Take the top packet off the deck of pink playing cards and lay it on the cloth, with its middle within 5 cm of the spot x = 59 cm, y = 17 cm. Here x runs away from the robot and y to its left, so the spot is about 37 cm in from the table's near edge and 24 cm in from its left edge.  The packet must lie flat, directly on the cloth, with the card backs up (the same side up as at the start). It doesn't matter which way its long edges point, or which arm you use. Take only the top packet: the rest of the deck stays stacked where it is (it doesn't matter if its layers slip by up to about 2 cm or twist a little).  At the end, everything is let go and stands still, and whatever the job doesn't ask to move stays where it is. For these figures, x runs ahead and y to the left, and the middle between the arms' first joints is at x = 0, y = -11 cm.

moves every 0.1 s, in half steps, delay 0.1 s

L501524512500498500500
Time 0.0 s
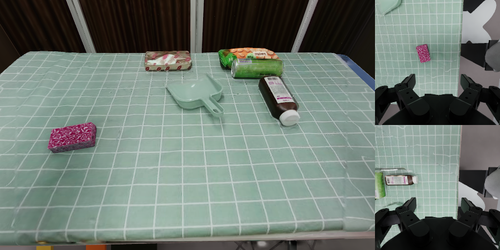C548 R558518301503600500503500400085e557433183 L432517300501600502500502400085e433433180

L504548525500494500500
L505586544498490501500
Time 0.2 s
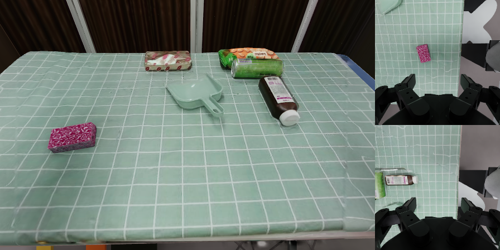C548 R558518301503600500503500400085e557433183 L432519301501600502501502400085e433432182

L507602552498488501500
L507610552500488500500
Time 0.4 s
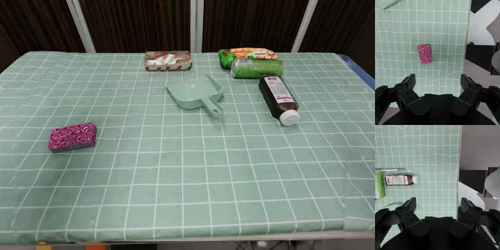C548 R558518301503600500503500400085e557433183 L433529305500600501505501400085e433429191

L506608548500488500500
L506608541500488500500
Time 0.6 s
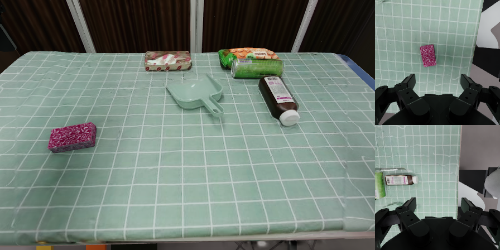C548 R558518301503600500503500400085e557433183 L433541311500600501510501400085e433426203

L507610540500488500500
L505612534500486500500
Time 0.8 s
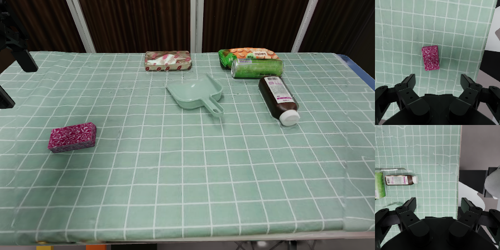C548 R558518301503600500503500400085e557433183 L434552314500600500514500401085e433425216

L504612532500486500500
L503596523500490500500
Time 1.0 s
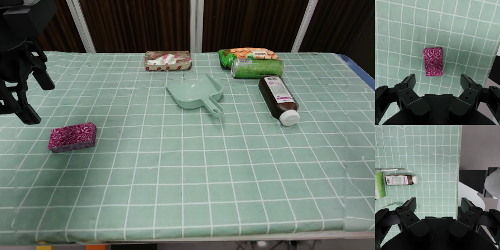C548 R558518301503600500503500400085e557433183 L434564317500600500520500402085e433425229

L500580517500492500500
L500556510500494500500
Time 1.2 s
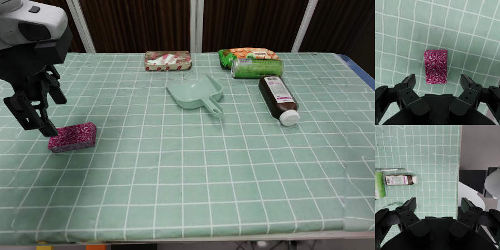C548 R558518301503600500503500400085e557433183 L434574319500600500523500403085e433428240

L499544506500496500500
L500528503
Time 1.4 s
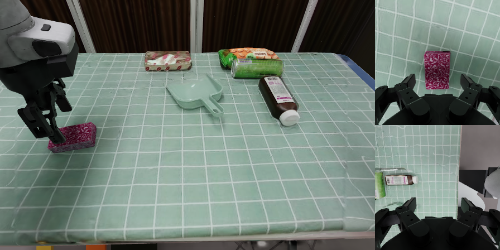C548 R558518301503600500503500400085e557433183 L434580320500600500525499403085e432430246

L500518503501498502500
L500506503
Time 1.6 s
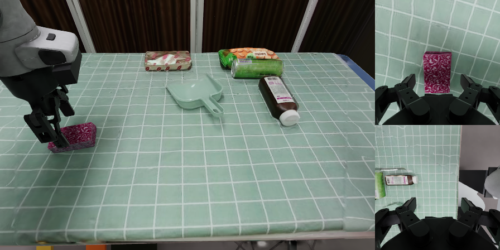C548 R558518301503600500503500400085e557433183 L434583320500600500526499403085e432431249

hold
hold
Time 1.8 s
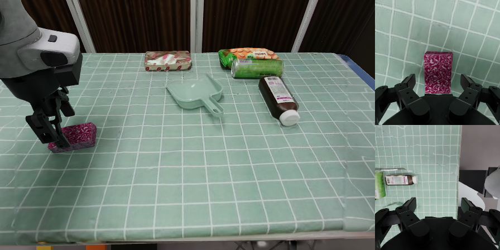C548 R558518301503600500503500400085e557433183 L434583320500600500526500403085e432431249

hold
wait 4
L500508500500500500487
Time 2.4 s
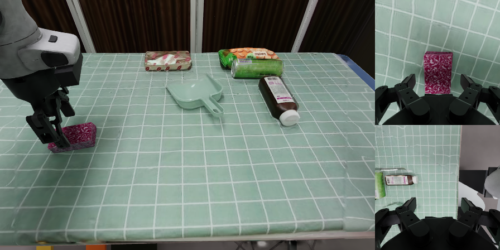C548 R558518301503600500503500400085e557433183 L434583320500600500526500403085e432431250

L500518500500500500487
L500514500500500500462
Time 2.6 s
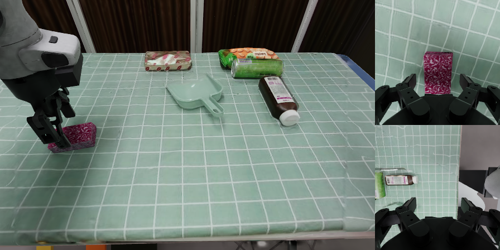C548 R558518301503600500503500400085e557433183 L434584320500600500526500403078e432432250

L501504502500500500471
L501496502500500500472
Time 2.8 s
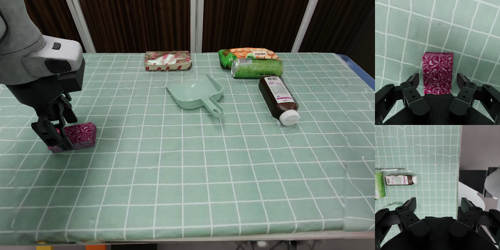C548 R558518301503600500503500400085e557433183 L434586320500600500526500403068e432432252

L499498498500500500481
L499498498500500500490
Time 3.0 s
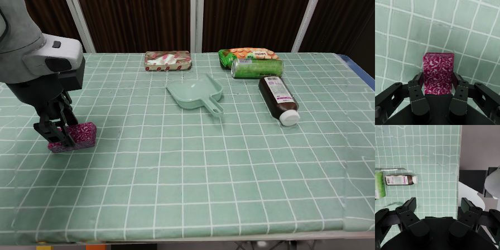C548 R558518301503600500503500400085e557433183 L435585320500600500526500403054e432432252

L499500498500500500491
L499500498500500500491
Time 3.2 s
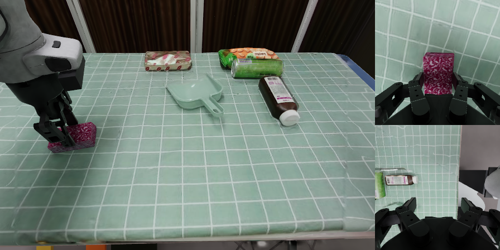C548 R558518301503600500503500400085e557433183 L435585320500600500526500403053e432432252

L499500498500500500491
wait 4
L500490497
L500480497
L500460500
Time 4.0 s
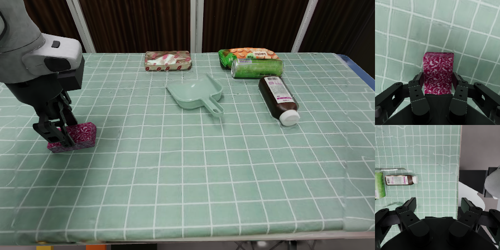C548 R558518301503600500503500400085e557433183 L434585320500600500526500404053e432432251

L500450500
L502468499
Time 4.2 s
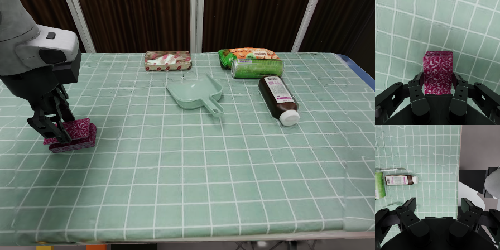C548 R558518301503600500503500400085e557433183 L434580320499600501526501403053e432430247

L503492498
L503506500
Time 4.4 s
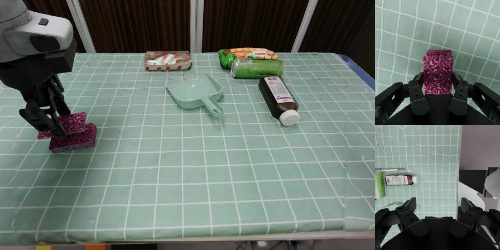C548 R558518301503600500503500400085e557433183 L434577320499600500526500403053e433429244

L502502503
L501496502
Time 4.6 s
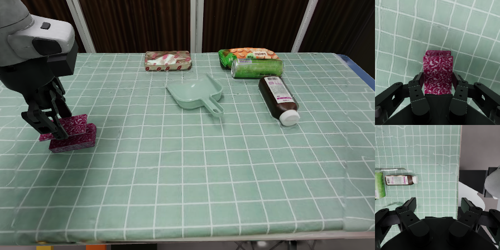C548 R558518301503600500503500400085e557433183 L434578320500600500526500403053e433429245

hold
hold
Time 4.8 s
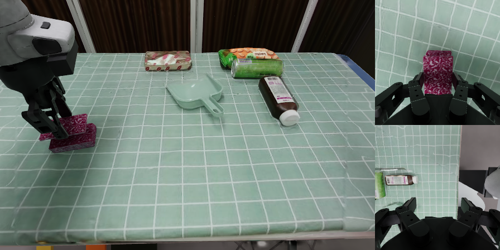C548 R558518301503600500503500400085e557433183 L434578320500600500526500403053e433429245

hold
hold
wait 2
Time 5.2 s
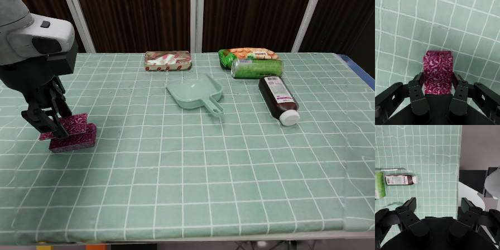C548 R558518301503600500503500400085e557433183 L434578320500600500526500403053e433429244

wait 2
L494494515
L489488528
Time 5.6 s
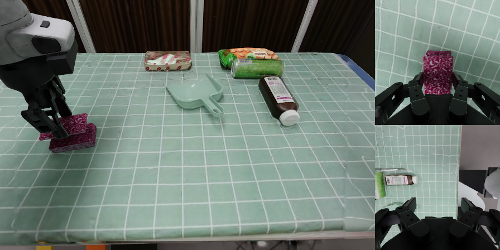C548 R558518301503600500503500400085e557433183 L434578320500600500526500403053e432429244

L479484556
L475488569
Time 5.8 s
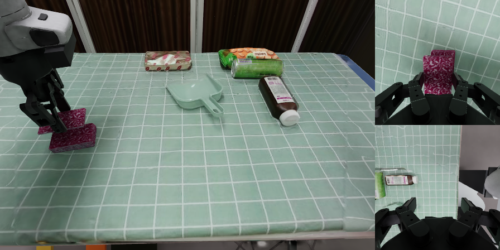C548 R558518301503600500503500400085e557433183 L433576324500600501526501403053e432429245

L466496591
L462500602
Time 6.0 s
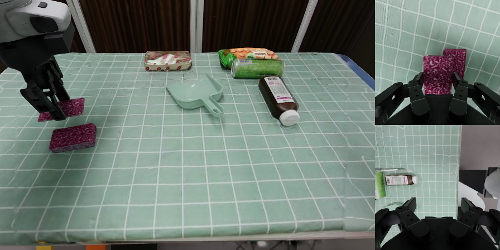C548 R558518301503600500503500400085e557433183 L430574332500600501526501403053e431431249

L459512609
L460522606
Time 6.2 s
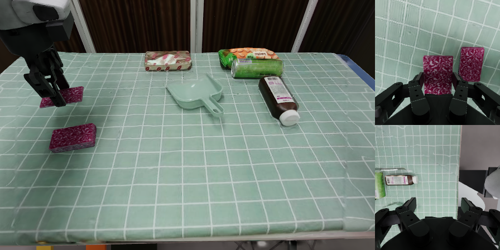C548 R558518301503600500503500400085e557433183 L426574343500600501526501404053e430434255

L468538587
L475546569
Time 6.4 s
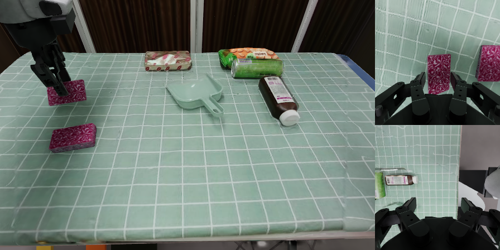C548 R558518301503600500503500400085e557433183 L422577353500600501526501404046e428439263

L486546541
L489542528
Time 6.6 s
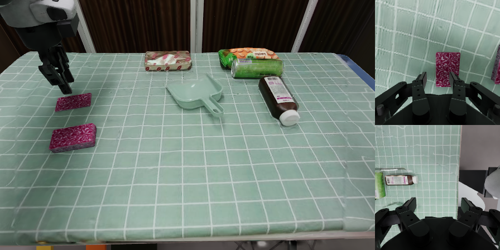C548 R558518301503600500503500400085e557433183 L420582359500600500526500403044e427444269

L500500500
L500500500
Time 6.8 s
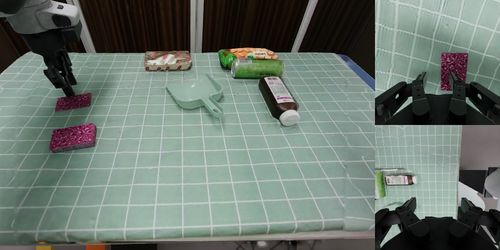C548 R558518301503600500503500400085e557433183 L419585361500600500526500403044e427446272

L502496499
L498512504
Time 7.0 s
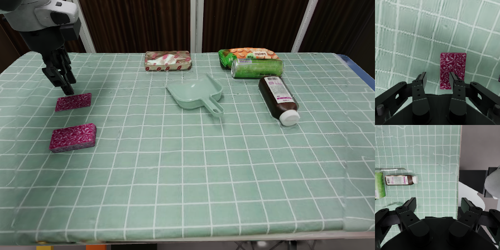C548 R558518301503600500503500400085e557433183 L419584360500600500526500403044e427446271

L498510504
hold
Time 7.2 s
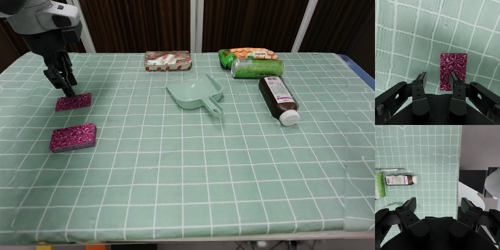C548 R558518301503600500503500400085e557433183 L419585361500600500526500403044e427446272

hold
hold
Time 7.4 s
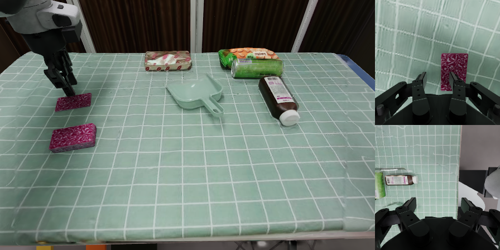C548 R558518301503600500503500400085e557433183 L419585361500600500526500403044e427446272

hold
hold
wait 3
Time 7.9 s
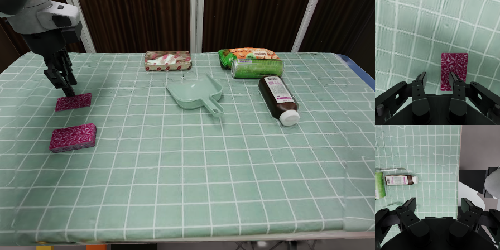C548 R558518301503600500503500400085e557433183 L419585361500600500526500403044e427446272

hold
L505504486500500500540
L508508471500500500540
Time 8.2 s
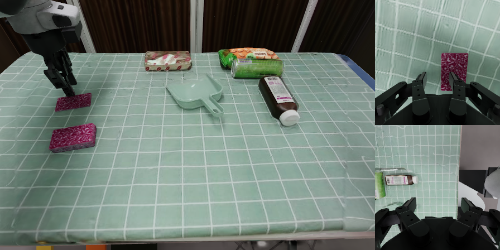C548 R558518301503600500503500400085e557433183 L419585361500600500526500403046e427446272

L510508460500500500538
L511506462500500500530
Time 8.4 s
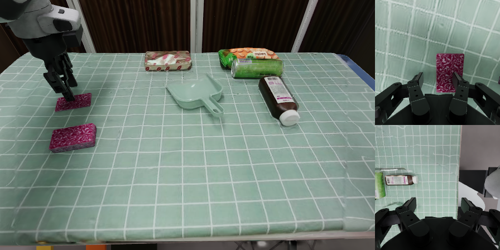C548 R558518301503600500503500400085e557433183 L420587357500600500526500403060e427446271

L508502474500500500521
L505502484500500500512
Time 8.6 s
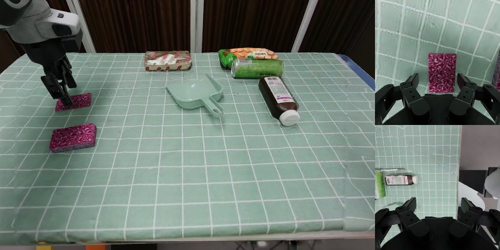C548 R558518301503600500503500400085e557433183 L421587354500600500526500403077e428445270

L501500494
hold
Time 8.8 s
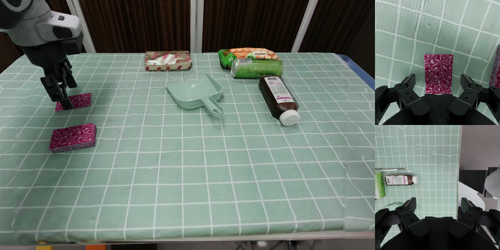C548 R558518301503600500503500400085e557433183 L422588353500600500526500403085e428444270

hold
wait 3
L500506497500500500487
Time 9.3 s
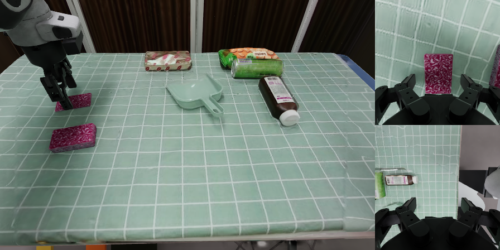C548 R558518301503600500503500400085e557433183 L421587353500600500526500403085e428444270

L500514497500500500487
L500514500500500500462
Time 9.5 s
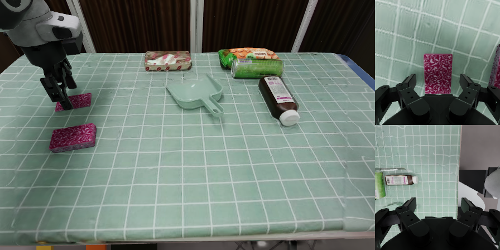C548 R558518301503600500503500400085e557433183 L422588352500600500526500403078e428444270

L500508503500500500471
L500500503500500500472
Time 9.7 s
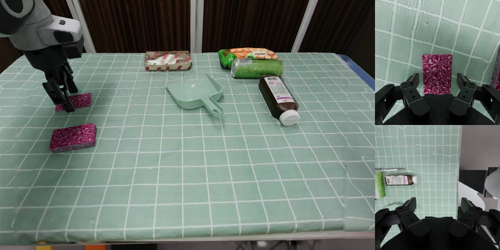C548 R558518301503600500503500400085e557433183 L422589352500600500526500403068e428445271

L501498502500500500481
L500500500500500500490
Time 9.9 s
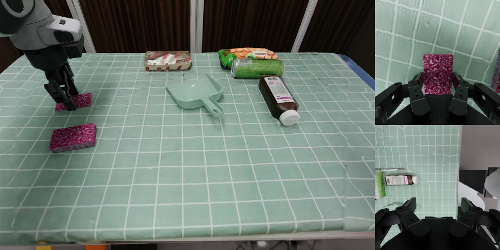C548 R558518301503600500503500400085e557433183 L422589352500600500526500403054e428445271

L500500500500500500491
L500500500500500500491
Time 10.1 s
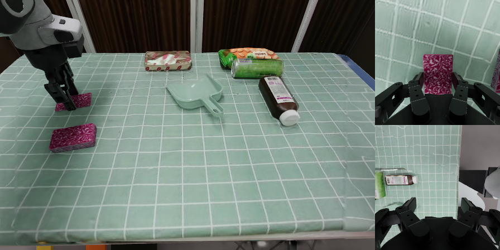C548 R558518301503600500503500400085e557433183 L422589352500600500526500403053e428445271

L500500500500500500491
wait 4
L500490500
L500480500
L500464497
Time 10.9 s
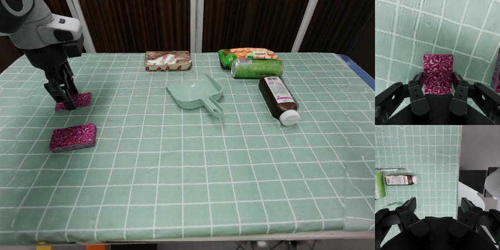C548 R558518301503600500503500400085e557433183 L421588353500600500526500403053e428444270

L500454497
L500470497
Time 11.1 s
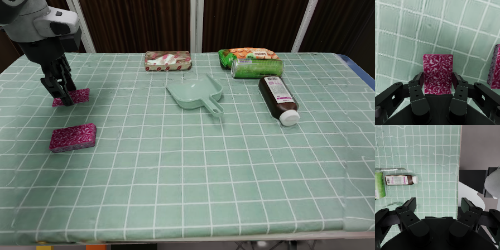C548 R558518301503600500503500400085e557433183 L421584353500600500526500403053e428442268

L500492497
L500508497
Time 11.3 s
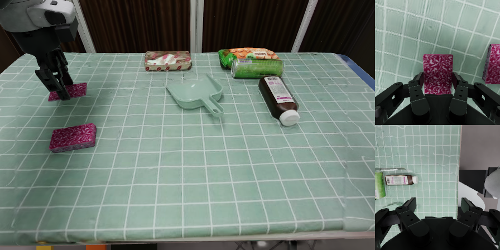C548 R558518301503600500503500400085e557433183 L421581352500600500526500403053e428441266

L501506502
hold
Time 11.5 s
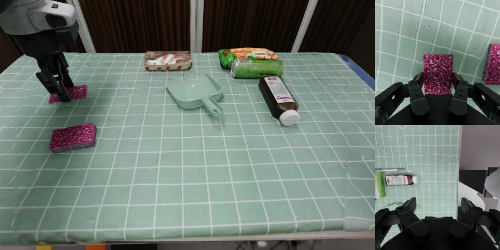C548 R558518301503600500503500400085e557433183 L421582352500600500526500403053e428441266

hold
hold
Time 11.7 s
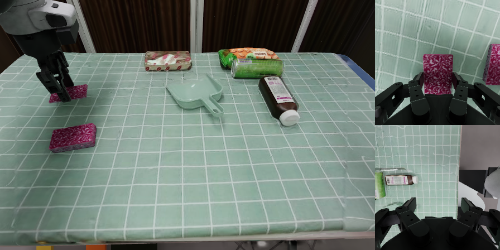C548 R558518301503600500503500400085e557433183 L422582352500600500526500403053e428441266

hold
L496498508
L492498516
L489502528
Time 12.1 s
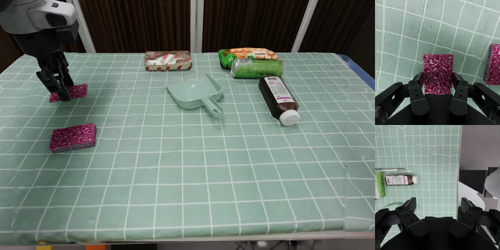C548 R558518301503600500503500400085e557433183 L421581353500600500526500404053e428441266

L487506535
L487516535
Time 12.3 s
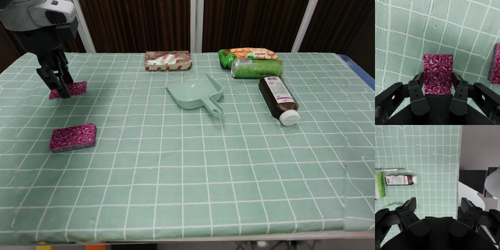C548 R558518301503600500503500400085e557433183 L420582356500600500526500404053e428443268

L487524530
L492530516
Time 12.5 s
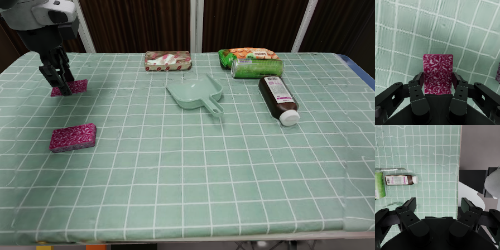C548 R558518301503600500503500400085e557433183 L419583360500600500526500404053e427445271

L497528510
L498518504
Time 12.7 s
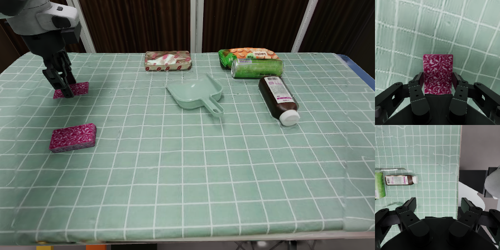C548 R558518301503600500503500400085e557433183 L418587361500600500526500404053e426448273

L500512503
L498506501
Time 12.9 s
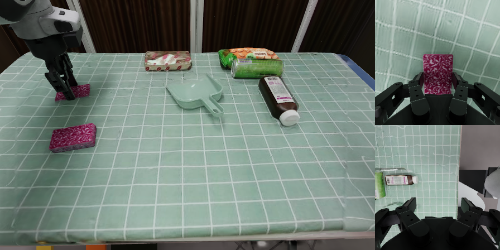C548 R558518301503600500503500400085e557433183 L418588361500600500526500404053e426449274

L498506501
hold
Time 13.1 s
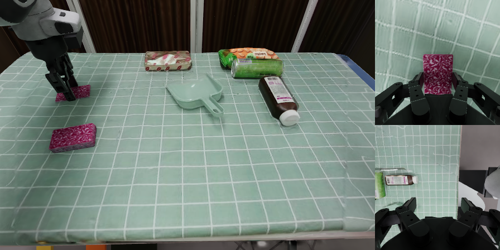C548 R558518301503600500503500400085e557433183 L418589361500600500526500404053e426449275

hold
hold
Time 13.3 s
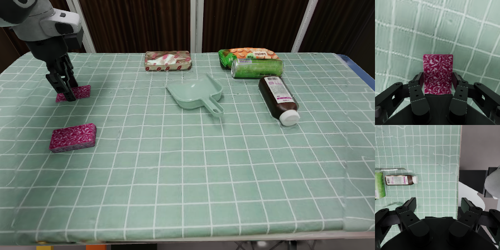C548 R558518301503600500503500400085e557433183 L418589361500600500526500404053e426449275

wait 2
L501500502500500500532
L501498502500500500532
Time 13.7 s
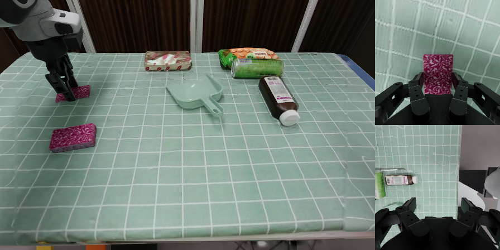C548 R558518301503600500503500400085e557433183 L418589362500600500526500403054e426449275

L500498500500500500531
L500498497499500498522
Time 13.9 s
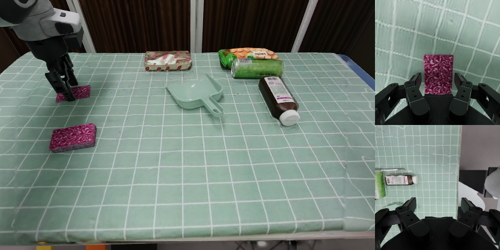C548 R558518301503600500503500400085e557433183 L418589362500600500526500403067e426449275

L500490497499500498513
L502480499
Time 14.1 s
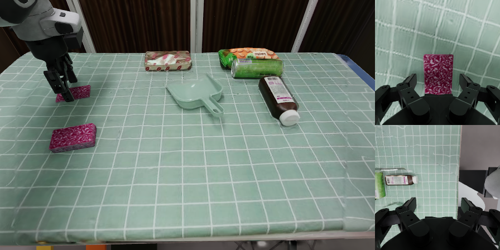C548 R558518301503600500503500400085e557433183 L418589362500600500526500403083e426449275

L500452500
L500434497
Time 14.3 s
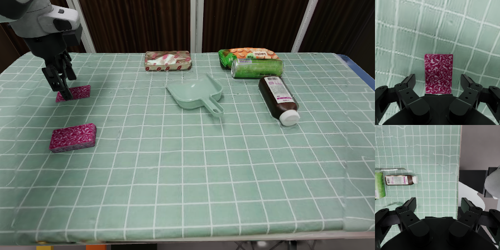C548 R558518301503600500503500400085e557433183 L418586362500600500526500403085e426448273

L501408494
L500396493
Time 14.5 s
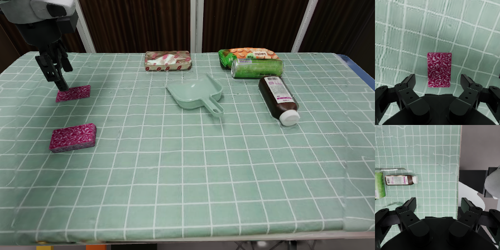C548 R558518301503600500503500400085e557433183 L418578362500600500526500403085e427444270

L501410494
L501434494
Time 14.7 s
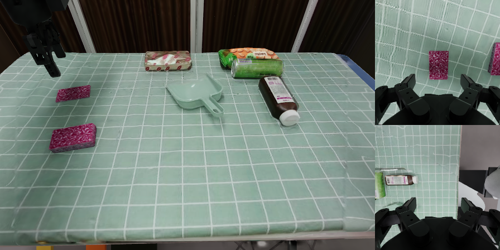C548 R558518301503600500503500400085e557433183 L418567362500600500526500403085e427440264

L500476497
L502496499
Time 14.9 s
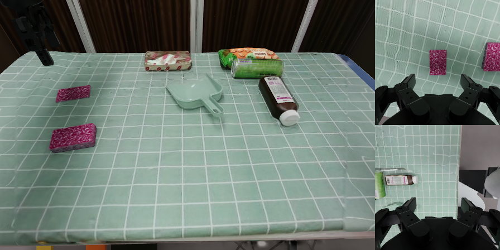C548 R558518301503600500503500400085e557433183 L418562362500600500526500403085e428438261

hold
hold
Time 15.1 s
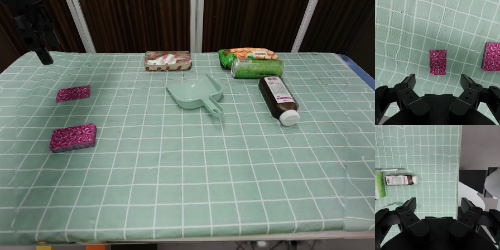C548 R558518301503600500503500400085e557433183 L418562362500600500526499403085e428438261

hold
hold
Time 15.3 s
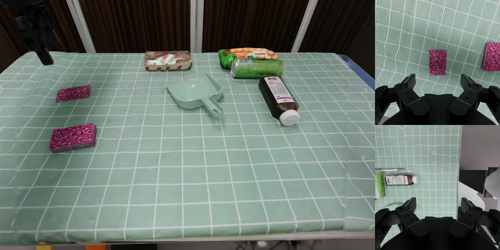C548 R558518301503600500503500400085e557433183 L418562362500600499526499403085e428438261

hold
hold
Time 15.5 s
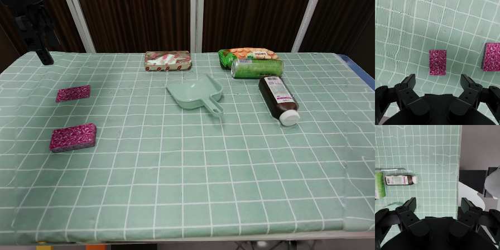C548 R558518301503600500503500400085e557433183 L418562362500600500526499403085e428438261

hold
hold
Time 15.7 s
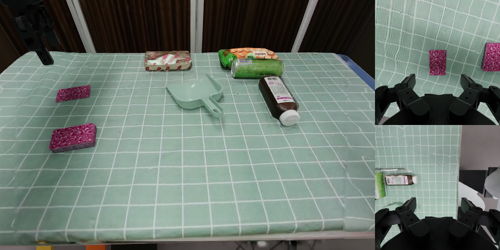C548 R558518301503600500503500400085e557433183 L418562362501600500526499403085e428438261

hold
hold
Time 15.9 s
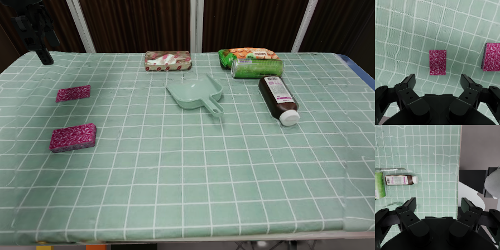C548 R558518301503600500503500400085e557433183 L418562362501600500526499403085e428438261

hold
hold
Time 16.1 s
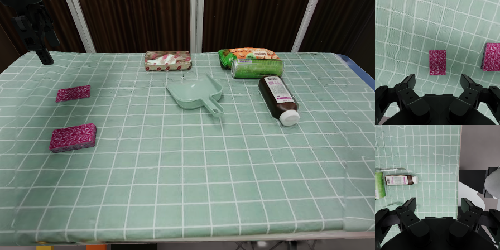C548 R558518301503600500503500400085e557433183 L418562362501600499526499403085e428438261

hold
hold
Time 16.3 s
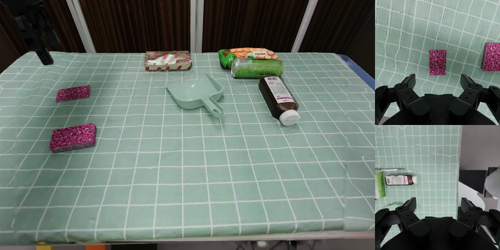C548 R558518301503600500503500400085e557433183 L418562362501600499526499403085e428438261

done
